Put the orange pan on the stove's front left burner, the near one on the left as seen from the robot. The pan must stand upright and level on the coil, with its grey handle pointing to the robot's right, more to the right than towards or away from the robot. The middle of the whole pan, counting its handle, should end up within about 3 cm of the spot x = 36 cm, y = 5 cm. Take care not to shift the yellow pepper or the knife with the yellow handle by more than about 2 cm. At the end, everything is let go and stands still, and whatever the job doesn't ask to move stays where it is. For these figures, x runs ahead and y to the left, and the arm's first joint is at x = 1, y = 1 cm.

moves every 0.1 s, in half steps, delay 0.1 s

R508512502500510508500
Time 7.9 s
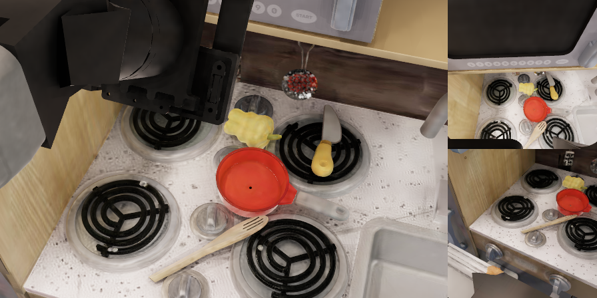C551 R491591342525564572595500467074

R516524504503518515500
R529548509503536530500
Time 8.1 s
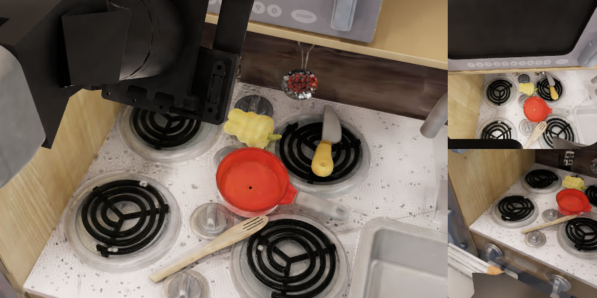C551 R492590342527563573593503463074

R540574512502548542500
R546602513500560553500
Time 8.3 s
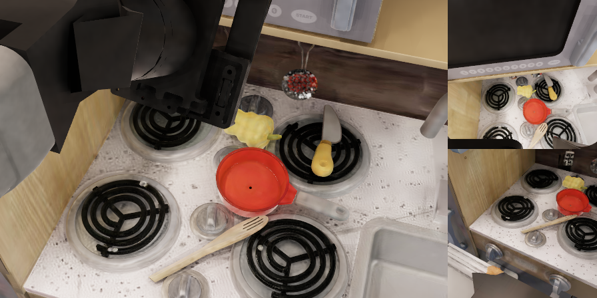C551 R496594343530565570587512452074

R546612515500564560500
R543608516504568563465
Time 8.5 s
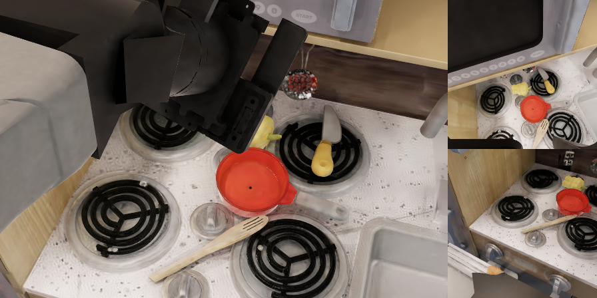C551 R501603344532570564575523438068

R545600519508570562465
R545598519510570562477
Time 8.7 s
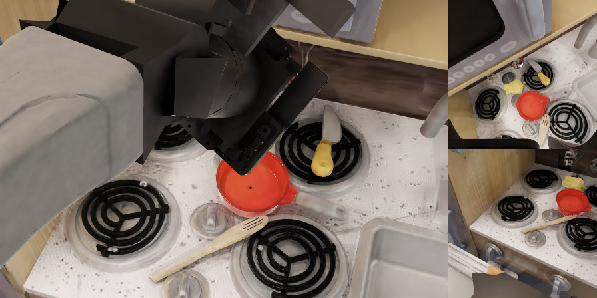C551 R504608345532572561564531429040

R543598518510572562500
R541600516509572564508
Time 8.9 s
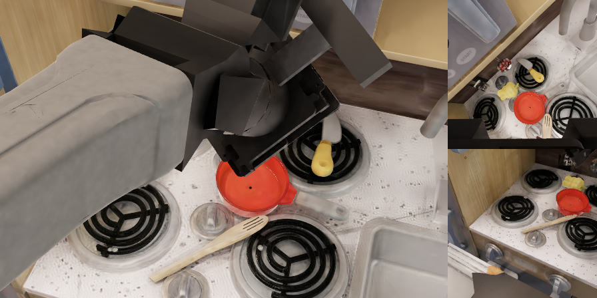C551 R509614346533576557545540420041

R539600516509572564500
R539598516510570562500
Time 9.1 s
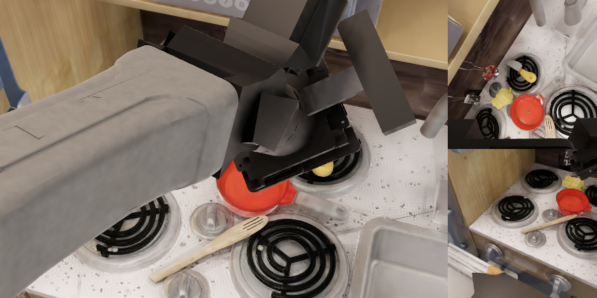C551 R513621347531579553524547415038

R536596515508568560500
R528584513508558553500
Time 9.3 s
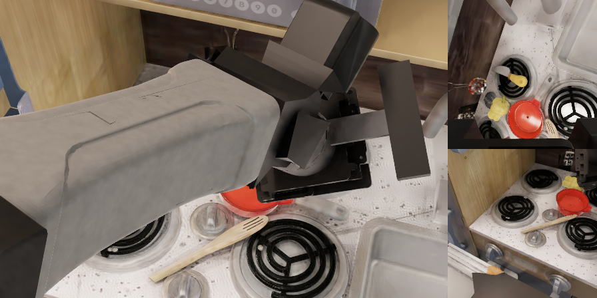C551 R517630348528583548497551414038

R524570512507552547500
R516550510506540536500
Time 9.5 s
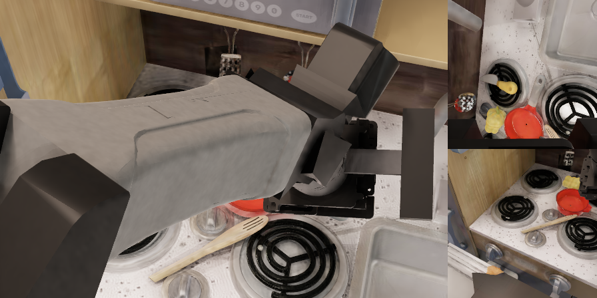C551 R519634349525585546484550415038

R514534510506530526500
R508520508504518517500
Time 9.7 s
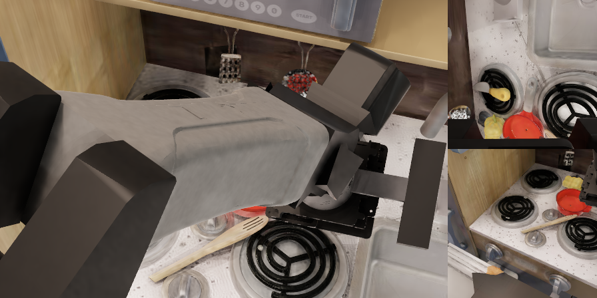C551 R520637349523587545474550417038

R506510508504512511500
R503508505503506507500
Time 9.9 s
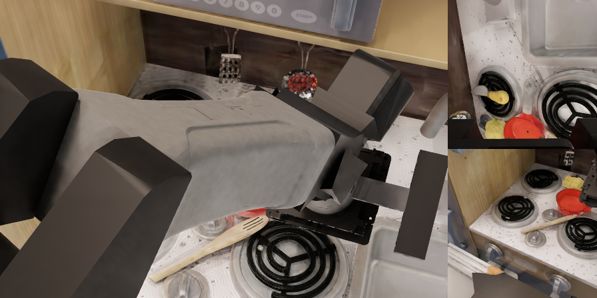C551 R521637350523586545470550419038

R501510502501504506500
R500514498499504506500
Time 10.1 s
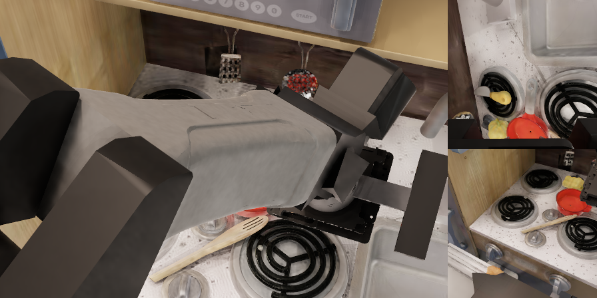C551 R521637350523586546469551420038

R499514498499502506500
R499514498
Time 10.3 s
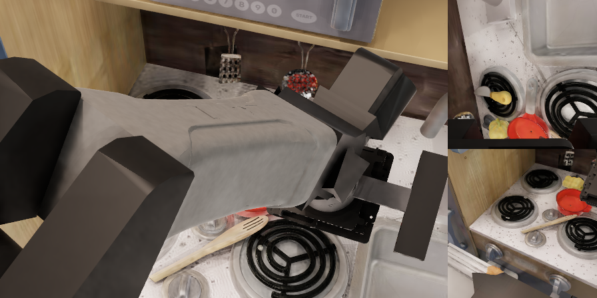C551 R521637350522586545468550420038

R499510498
R500504498
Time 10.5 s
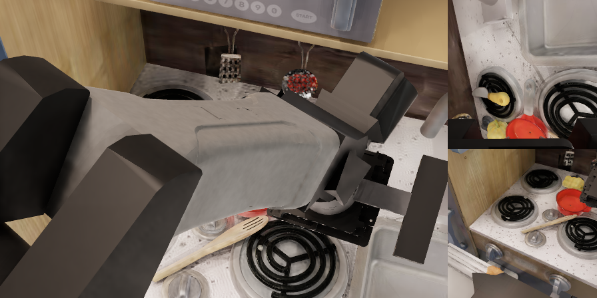C551 R521638350521587545468550420038

hold
hold
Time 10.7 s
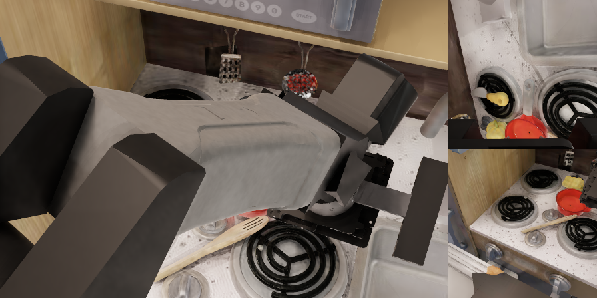C551 R521638350521587545467550420038

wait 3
R505516503496500501500
R512532509493500503500
R517546514492502506500
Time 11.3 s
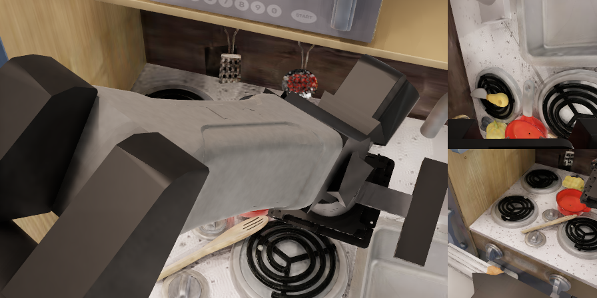C551 R522640350520587544467549419038

R519552515490502506500
R517542514493502504500
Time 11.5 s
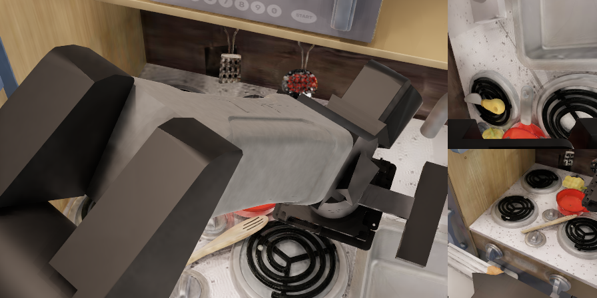C551 R523645351518589542465545418038

R515532514495502503500
R510520511
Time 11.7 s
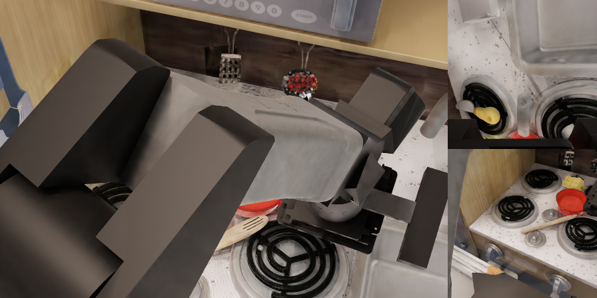C551 R524649353516590540465543417038

R508514508
R506508508498502500488
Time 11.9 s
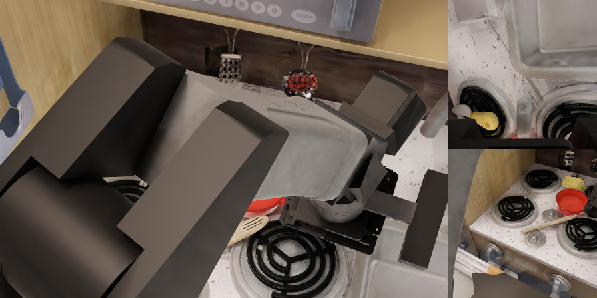C551 R524650353516590540464543417038

R505508505498500500488
R505510505498500500494
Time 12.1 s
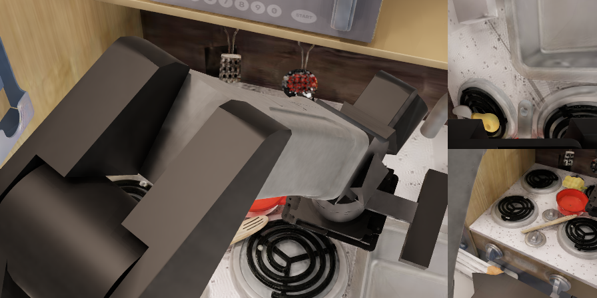C551 R525650354516590540464543417018

R501512504496500501508
R503512505
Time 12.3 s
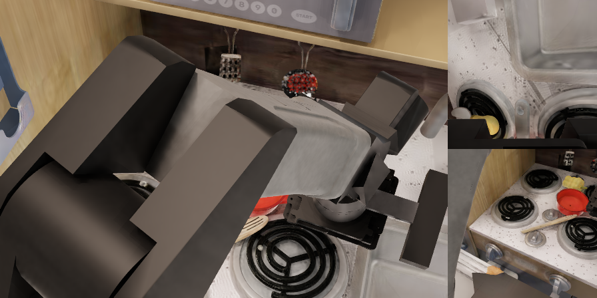C551 R525651354516591539464542417025

R503512505
R498510501
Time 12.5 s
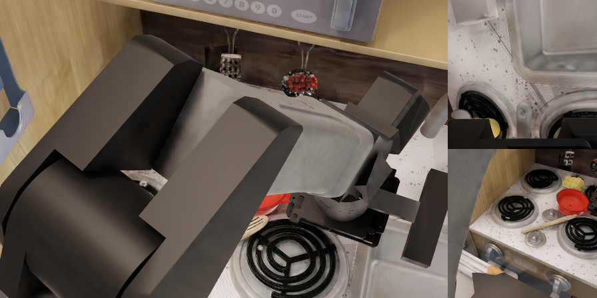C551 R526652355516591539464542417025

R496506499
R498504500
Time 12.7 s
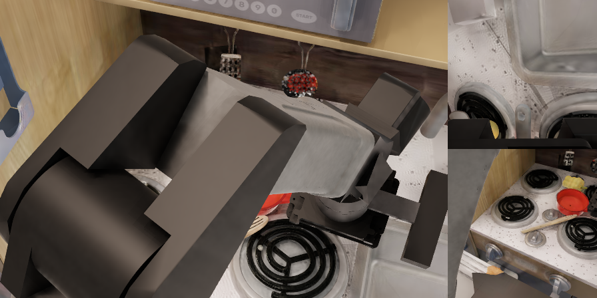C551 R525652355515591539464542417025

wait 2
R498504501
R500508502
R502508500
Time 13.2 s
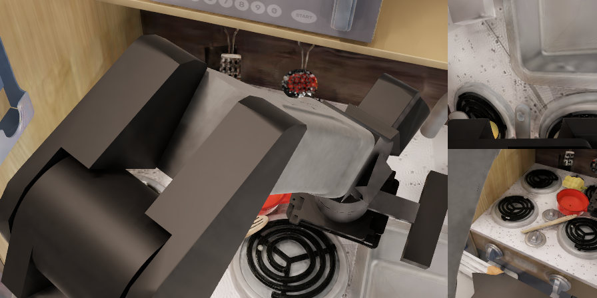C551 R525653355515591539464541417025

R502506500
R501502502498500500475
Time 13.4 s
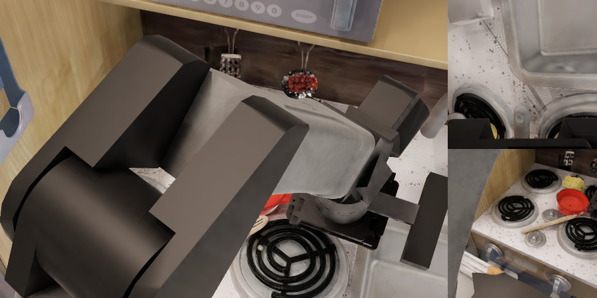C551 R526653355515591538463541417020

R500500502500500500475
R500500500498500500486
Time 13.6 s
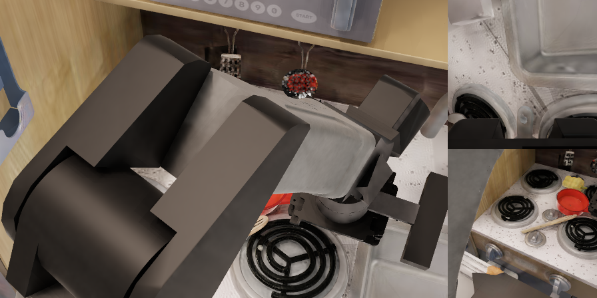C551 R526653355515591538463541417015

R500502500500500500486
R500502500500500500486
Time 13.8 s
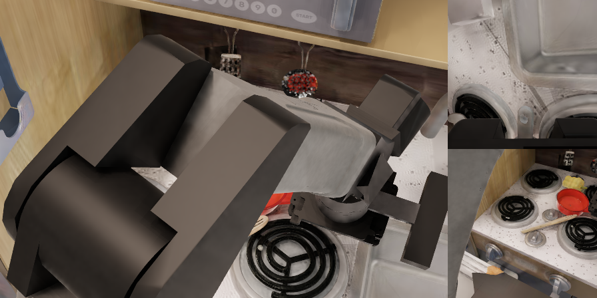C551 R526653355515591538463541417015

R500486500
R500472500
R500452500
R498434500
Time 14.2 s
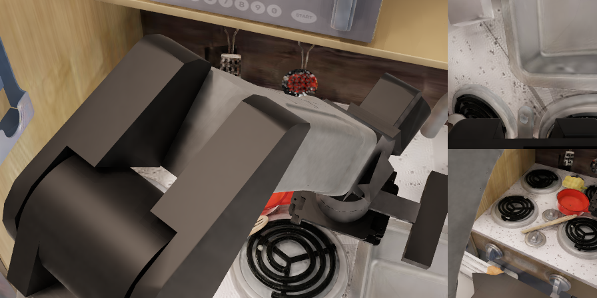C551 R526652355515592537463540416015

R489420495
R476410490
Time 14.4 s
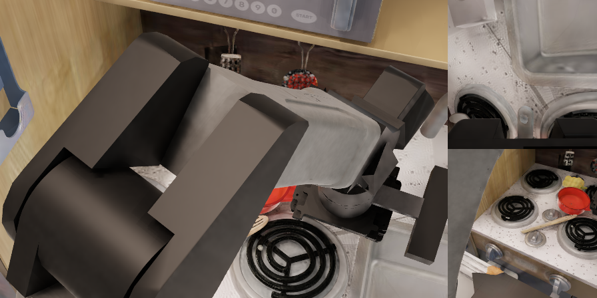C551 R526650354515592536463539416015

R449418482
R427434477
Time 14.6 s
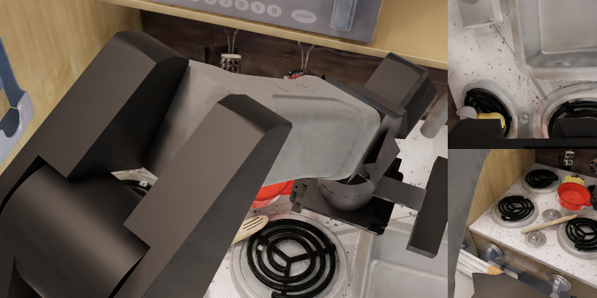C551 R523642354517591538463541417015

R419458470
R411480467495498497490
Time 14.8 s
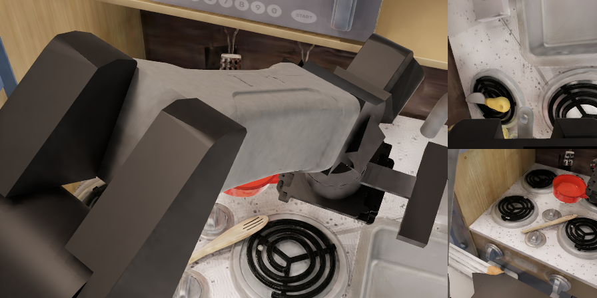C551 R518639353517591538465542416015

R413490467492498492490
R421490471493498488490
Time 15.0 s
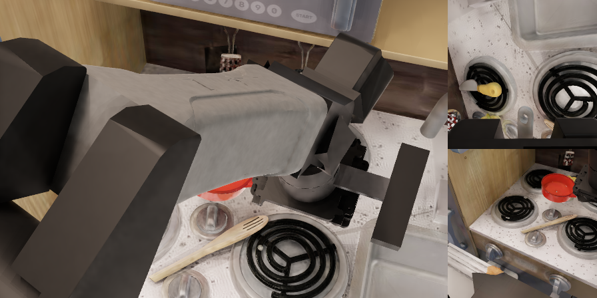C551 R512640350517592535466539415015

R424490476495496485490
R427492477496498483490
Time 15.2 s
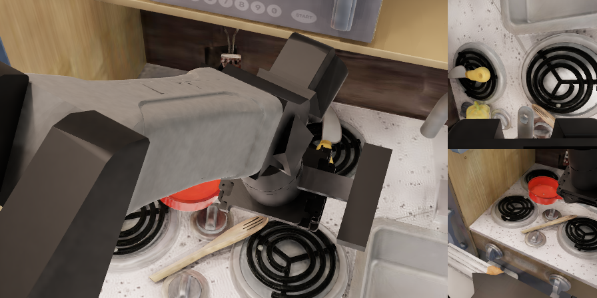C551 R503640348519592533470538412015

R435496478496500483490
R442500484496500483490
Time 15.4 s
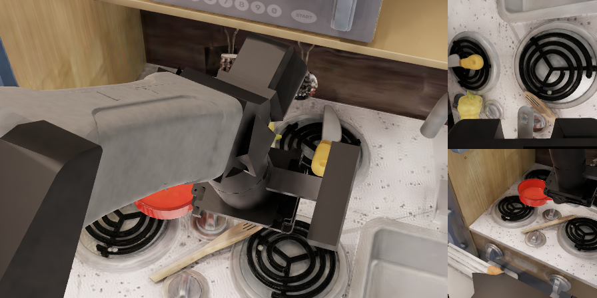C551 R496640347522592531474537411005

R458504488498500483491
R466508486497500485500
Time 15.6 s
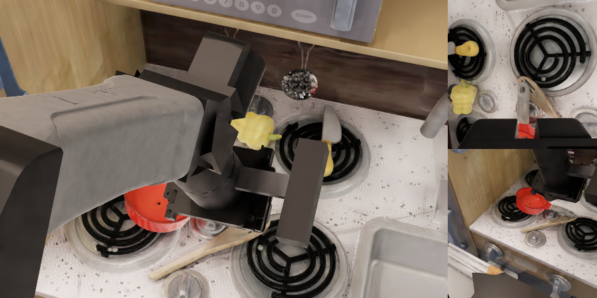C551 R492642346525592530476536410000

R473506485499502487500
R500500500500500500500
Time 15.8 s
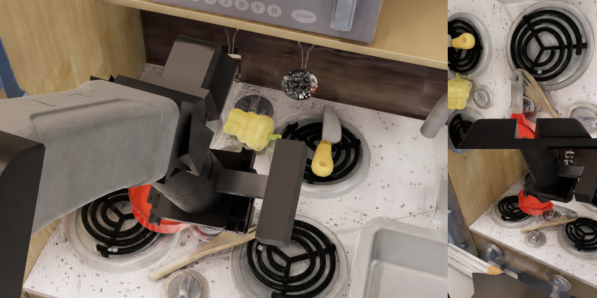C551 R490643346527592529477535409000

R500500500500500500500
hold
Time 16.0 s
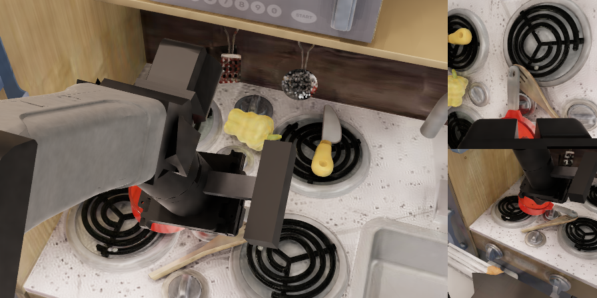C551 R490643346527592528477535409000

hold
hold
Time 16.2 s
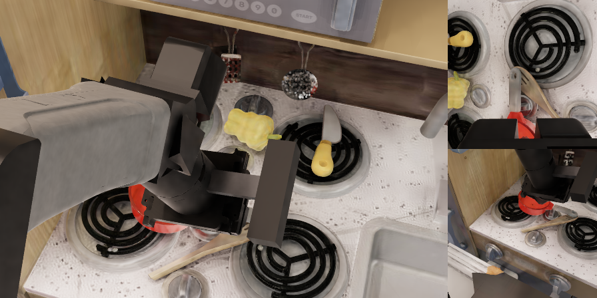C551 R490643346527592529477535409000

hold
R511486498503496507500
R518472500503494513500
R531454501506492520538
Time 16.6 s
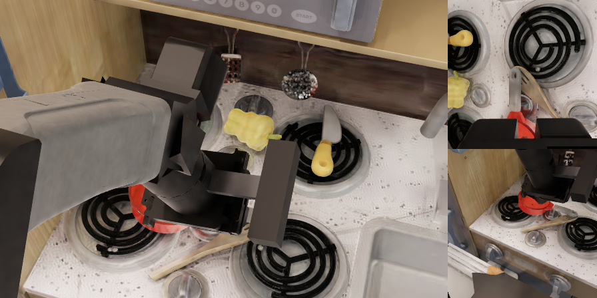C551 R492641346525592530476535410003

R534444504507490522538
R520456501505486522532
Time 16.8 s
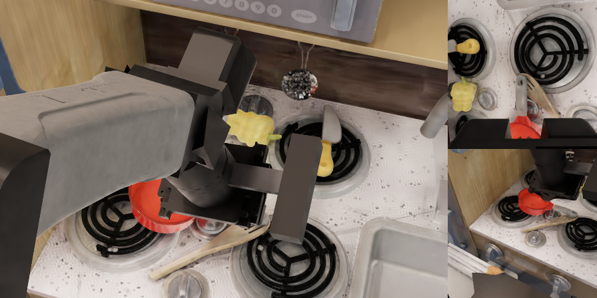C551 R497637347523592532474537411028

R504472493501486521510
R486492489498486518500
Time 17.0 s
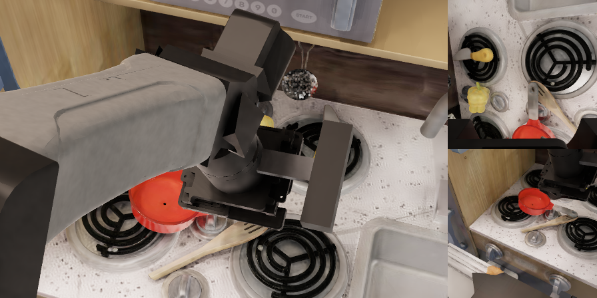C551 R500633348519592535474539411040

R480500487497488514500
R484502490496492509500
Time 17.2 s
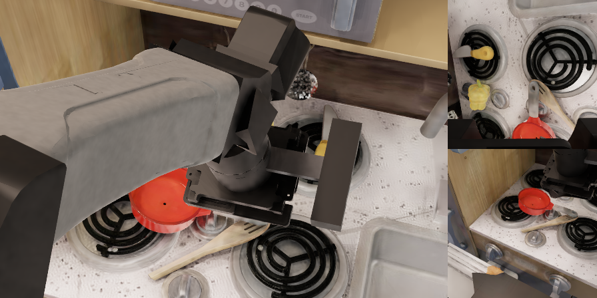C551 R498633347515593534475537411039

R489500493497494505500
R493500494
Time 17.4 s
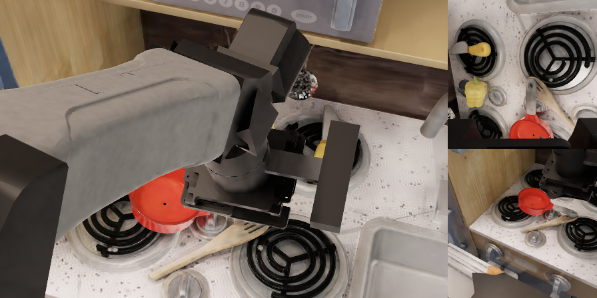C551 R498633347514593534476536410039

R495498497
R497498497
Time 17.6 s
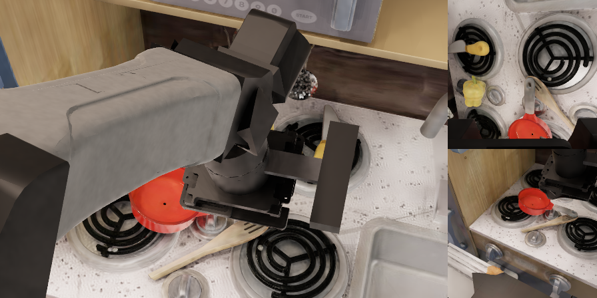C551 R497633347512593534477536410039

hold
hold
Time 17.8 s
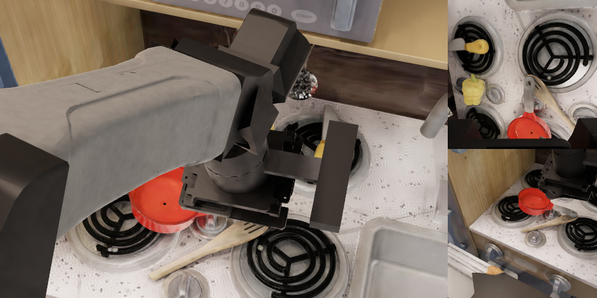C551 R497633346512593534477535409039

hold
hold
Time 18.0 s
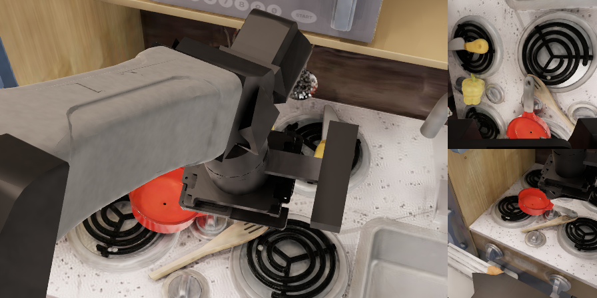C551 R497633346512594533477535409039

hold
R507522504498498501500
R515544508493496504500
R518562510488494505500
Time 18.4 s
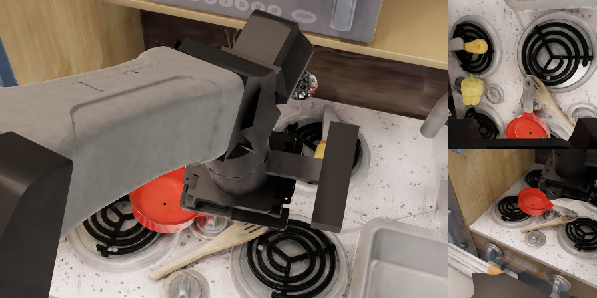C551 R498638346509595530477531408039

R520566513488492505500
R515552516493494503493
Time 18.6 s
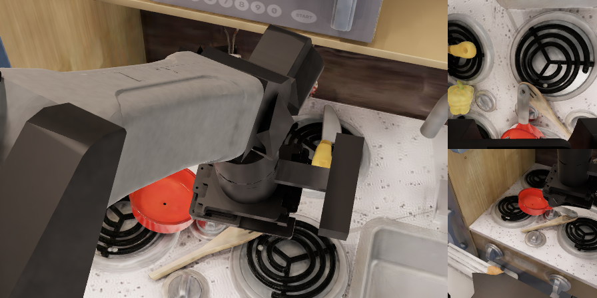C551 R499644346506597525477526406036

R512542519498494501493
R508530518500496502500
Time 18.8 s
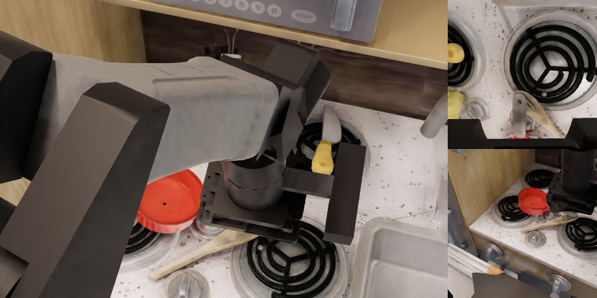C551 R500647347505597523478524405031

R506524518500498500500
R506518516
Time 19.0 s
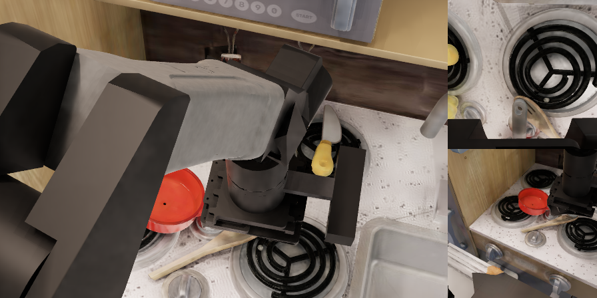C551 R500649348504597522479522405031

R505514514500500500500
R504508511
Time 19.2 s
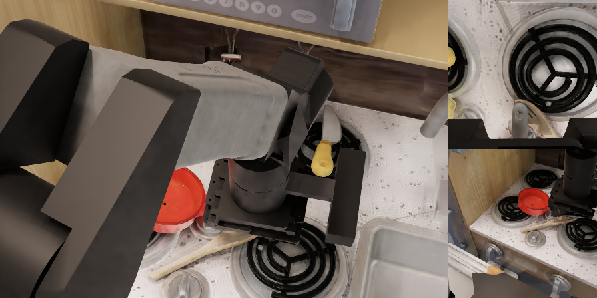C551 R500650348504598522478522405031

R504504509
R501502506
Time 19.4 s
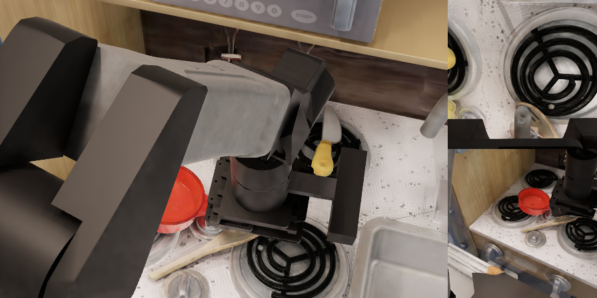C551 R500651349504598522478522405031

R501502504
R499502504
R499502504
R499502504
R499502504
hold
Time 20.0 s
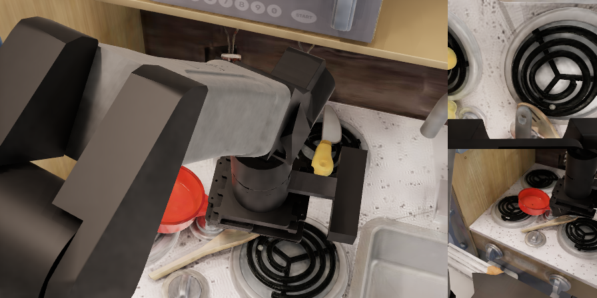C551 R501651349504597522479522405031

hold
hold
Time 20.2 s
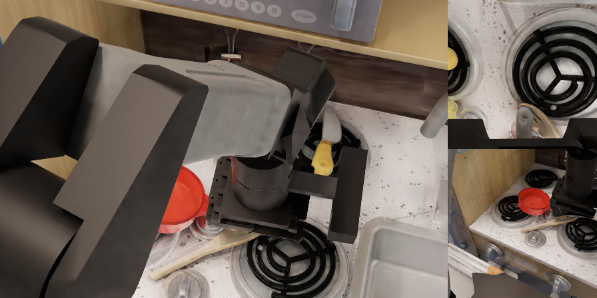C551 R501651349504597522479523405031

hold
hold
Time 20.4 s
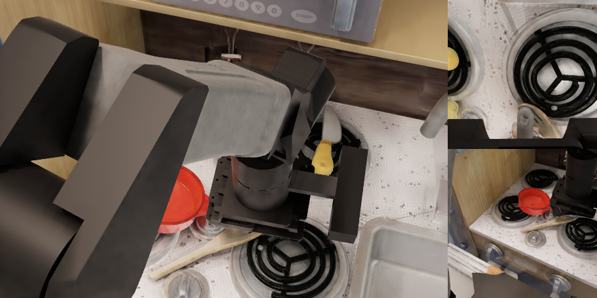C551 R501651349504597523479523405031

hold
R499502498500500500469
R499502498500500500469
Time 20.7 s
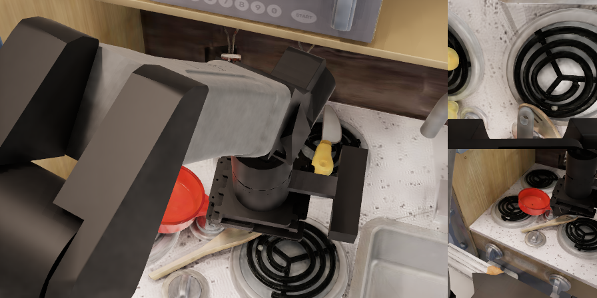C551 R501651349504597523479523405018

R499502498500500500482
R499502496498500500486
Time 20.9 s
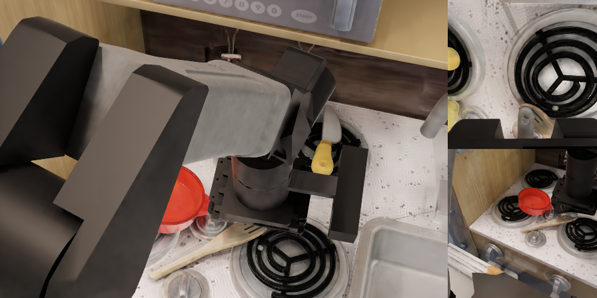C551 R501651350504597523479523405015

R499502496498500500486
R499502496498500500486
R499490496
R499476496
R495464495499502494490
R492450492498504489490
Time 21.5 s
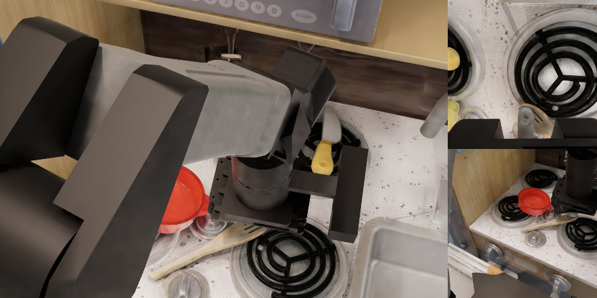C551 R501650349505598522478522405015

R476444490499508477490
R458442488502510467490
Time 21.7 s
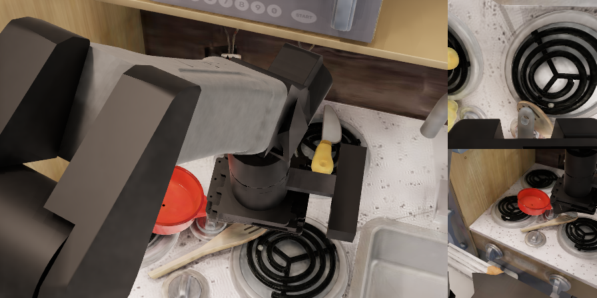C551 R500648349508597521478523405015

R447460481500512465490
R457476484502514467490
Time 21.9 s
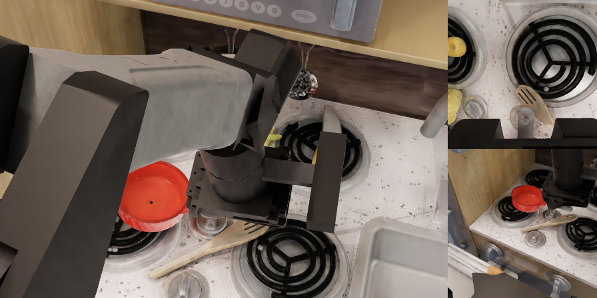C551 R493645347515597520481523405015

R478486491503518472490
R495486497506518477490
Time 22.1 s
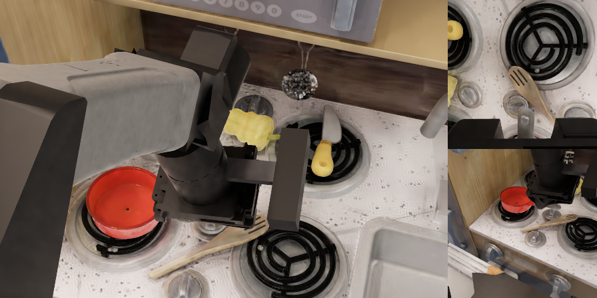C551 R489645344522596518481522404015

R501486502508514483490
R501488506509510488490
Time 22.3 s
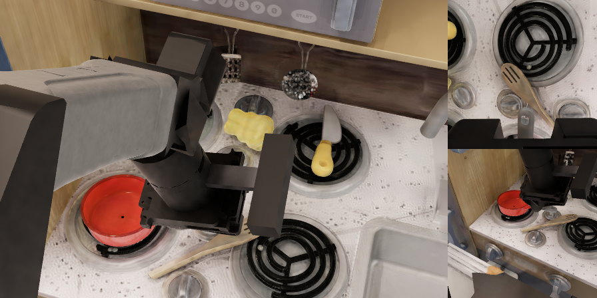C551 R488646343526595517478523405015

R498490508510506492490
R496492507508504492490
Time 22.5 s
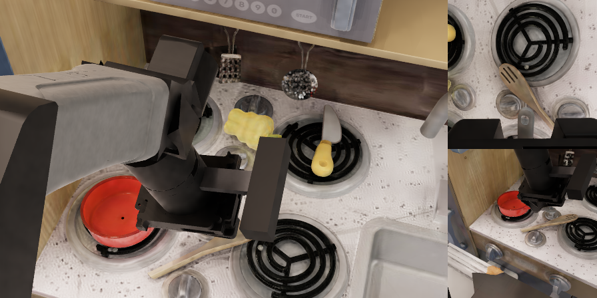C551 R488646344527595518477524406015

R497494505506502493490
R497496503505502495490
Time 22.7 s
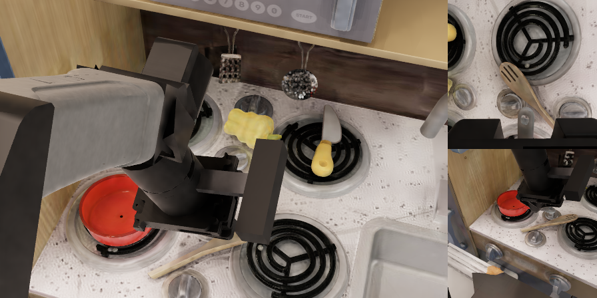C551 R488647344528594519477526406015

R498502500503502495490
hold
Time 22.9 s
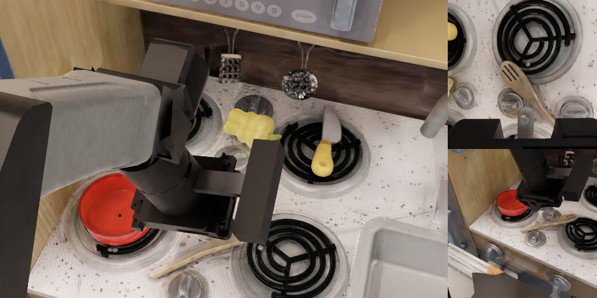C551 R487647344528594519476526406015

hold
R499496498
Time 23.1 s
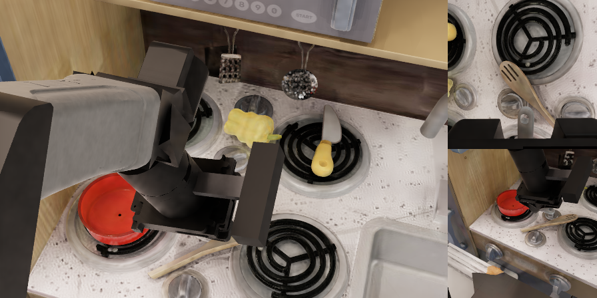C551 R487647345529594520476527407015

R499496496
R499496496
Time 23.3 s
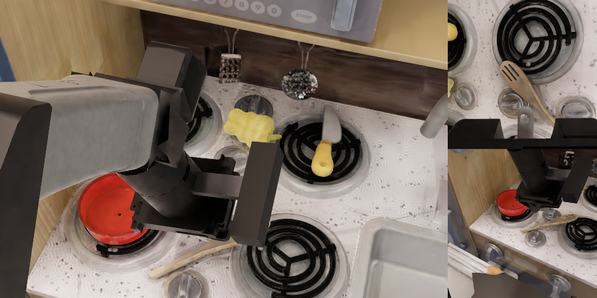C551 R487647345530593520477527407015

R499496496
R501496496
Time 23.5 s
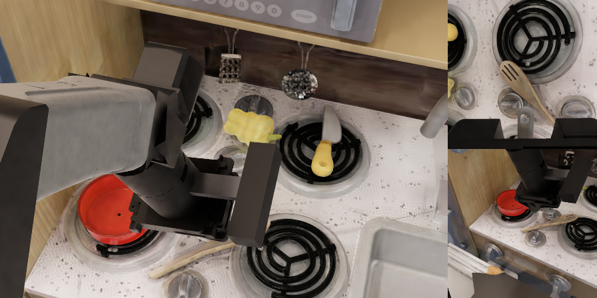C551 R487647345530593520476528407015

hold
hold
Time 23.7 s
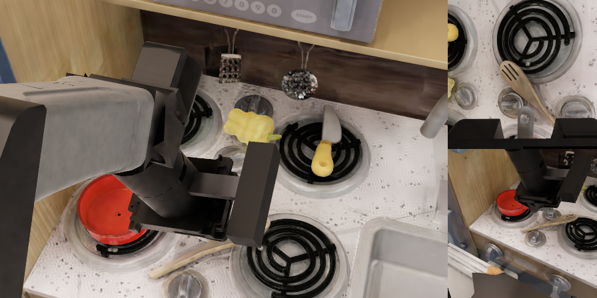C551 R487647344530593520476528407015

hold
R500498498500498500530
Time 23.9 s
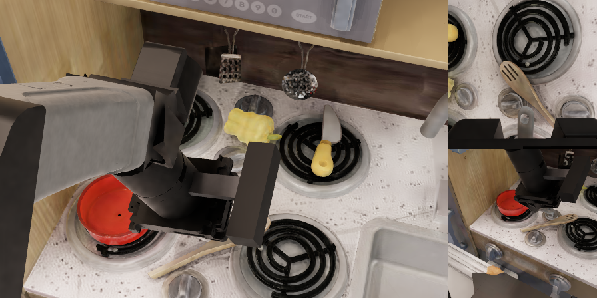C551 R487647344531593520476527407015

R500498500500498502530
R500498500500498502528
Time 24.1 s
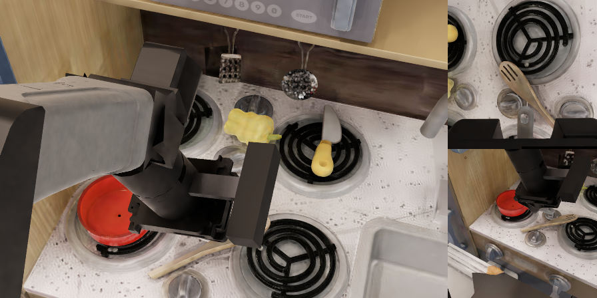C551 R487647344531593519477527407037

R499498504502500500507
R501496506
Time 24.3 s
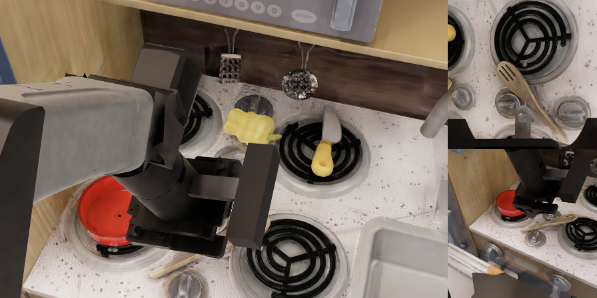C551 R487647343530593519477526406045

R500496508
R501496506
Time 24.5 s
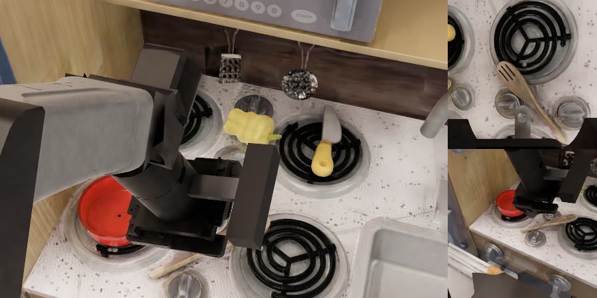C551 R487647343530593519477526406045

R501496506
R497488505
R493478503
R486458497
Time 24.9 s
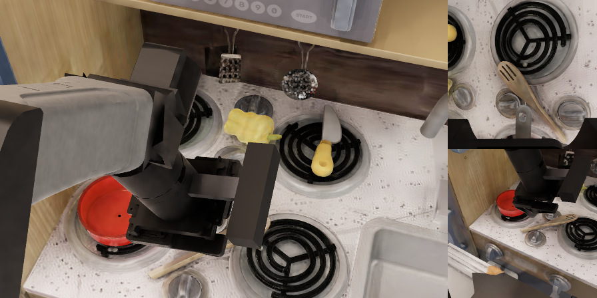C551 R487645343531593520477527407045

R477442493
R467428490
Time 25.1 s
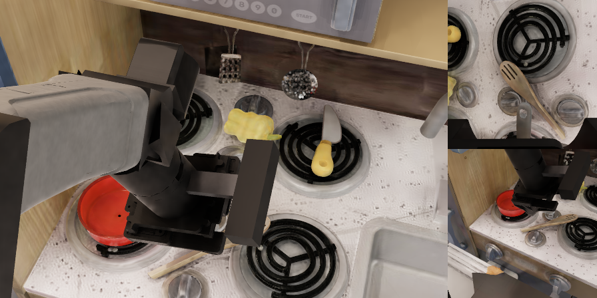C551 R486643343531593520478528407045

R463422491
R468438488
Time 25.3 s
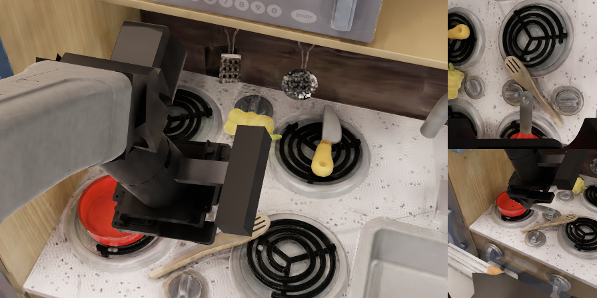C551 R483636343530593523479530407045

R475458484494504501500
R487482485491504502500
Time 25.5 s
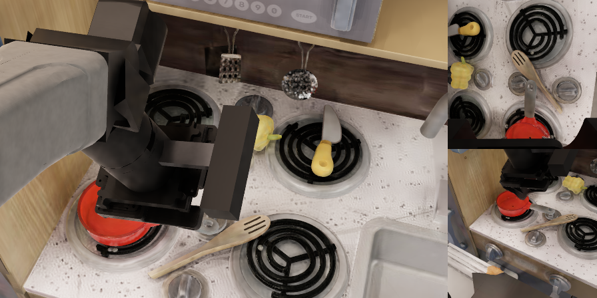C551 R481631343530592524479530407045

R495494486492504500500
R499496494
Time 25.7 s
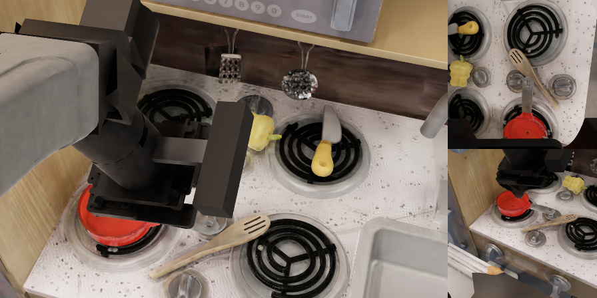C551 R480631341530593521478528406045

hold
R501496504
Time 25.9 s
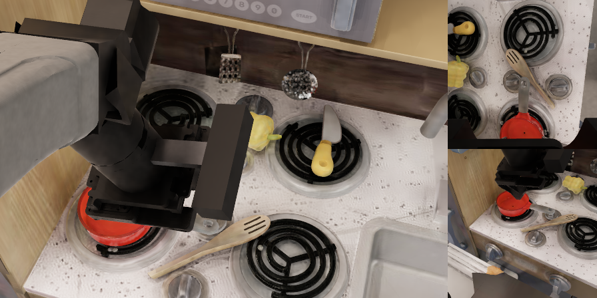C551 R480631341530593520478527406045

R501494504
R501496506
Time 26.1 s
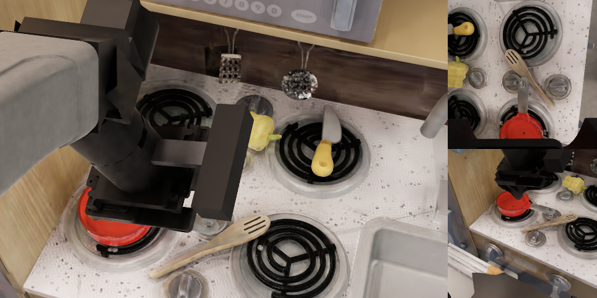C551 R480631341530593520478527406045

hold
hold
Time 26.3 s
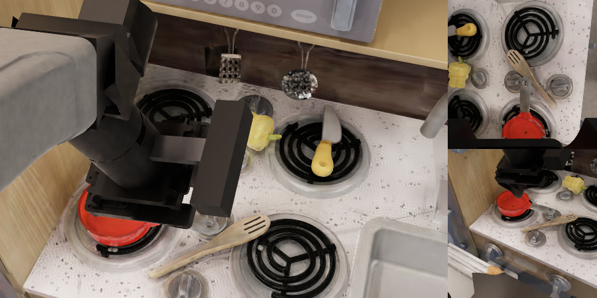C551 R480630341530593520477528407045

R500504500
R499506498
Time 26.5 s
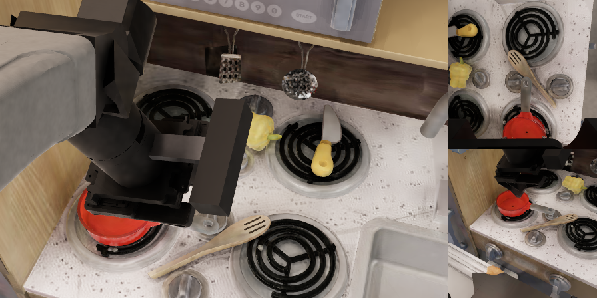C551 R480630341531593520477528407045

R498506500
R500504500
R500504500
hold
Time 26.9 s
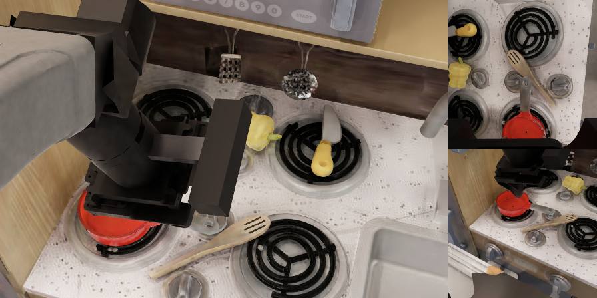C551 R480630341531593520477527407045

hold
hold
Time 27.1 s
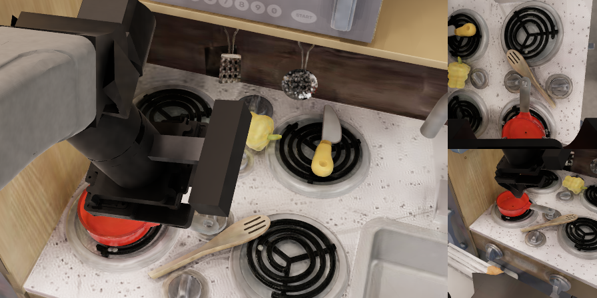C551 R480630341531593520477527407045

hold
hold
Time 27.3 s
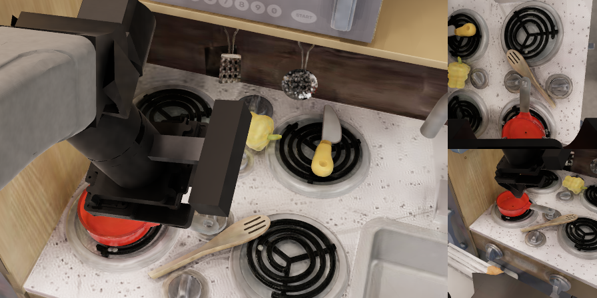C551 R480630341531593520477527407045

hold
hold
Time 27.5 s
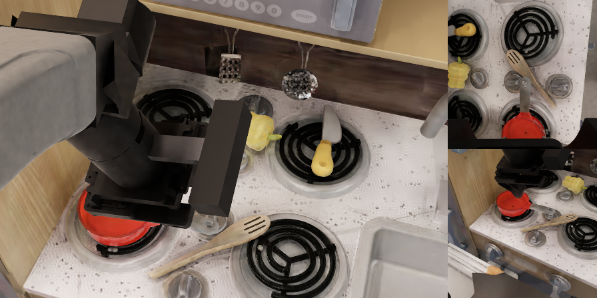C551 R480630341531593520477527407045

hold
hold
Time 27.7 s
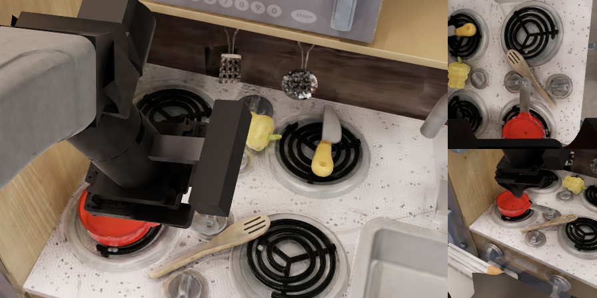C551 R480630341531593520477527407045

hold
hold
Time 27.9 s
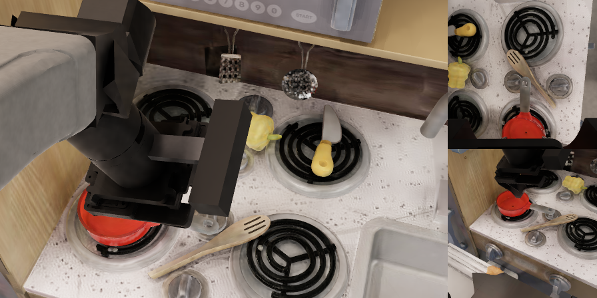C551 R480630341531593520477527407045

hold
hold
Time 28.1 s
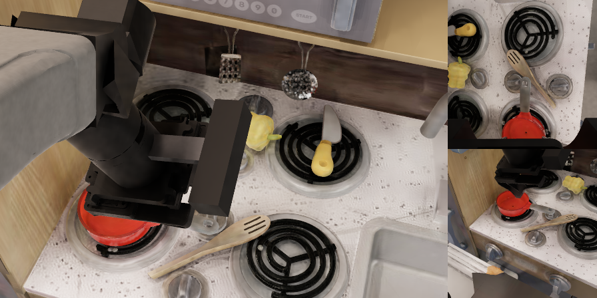C551 R480630341531593520477527407045

done
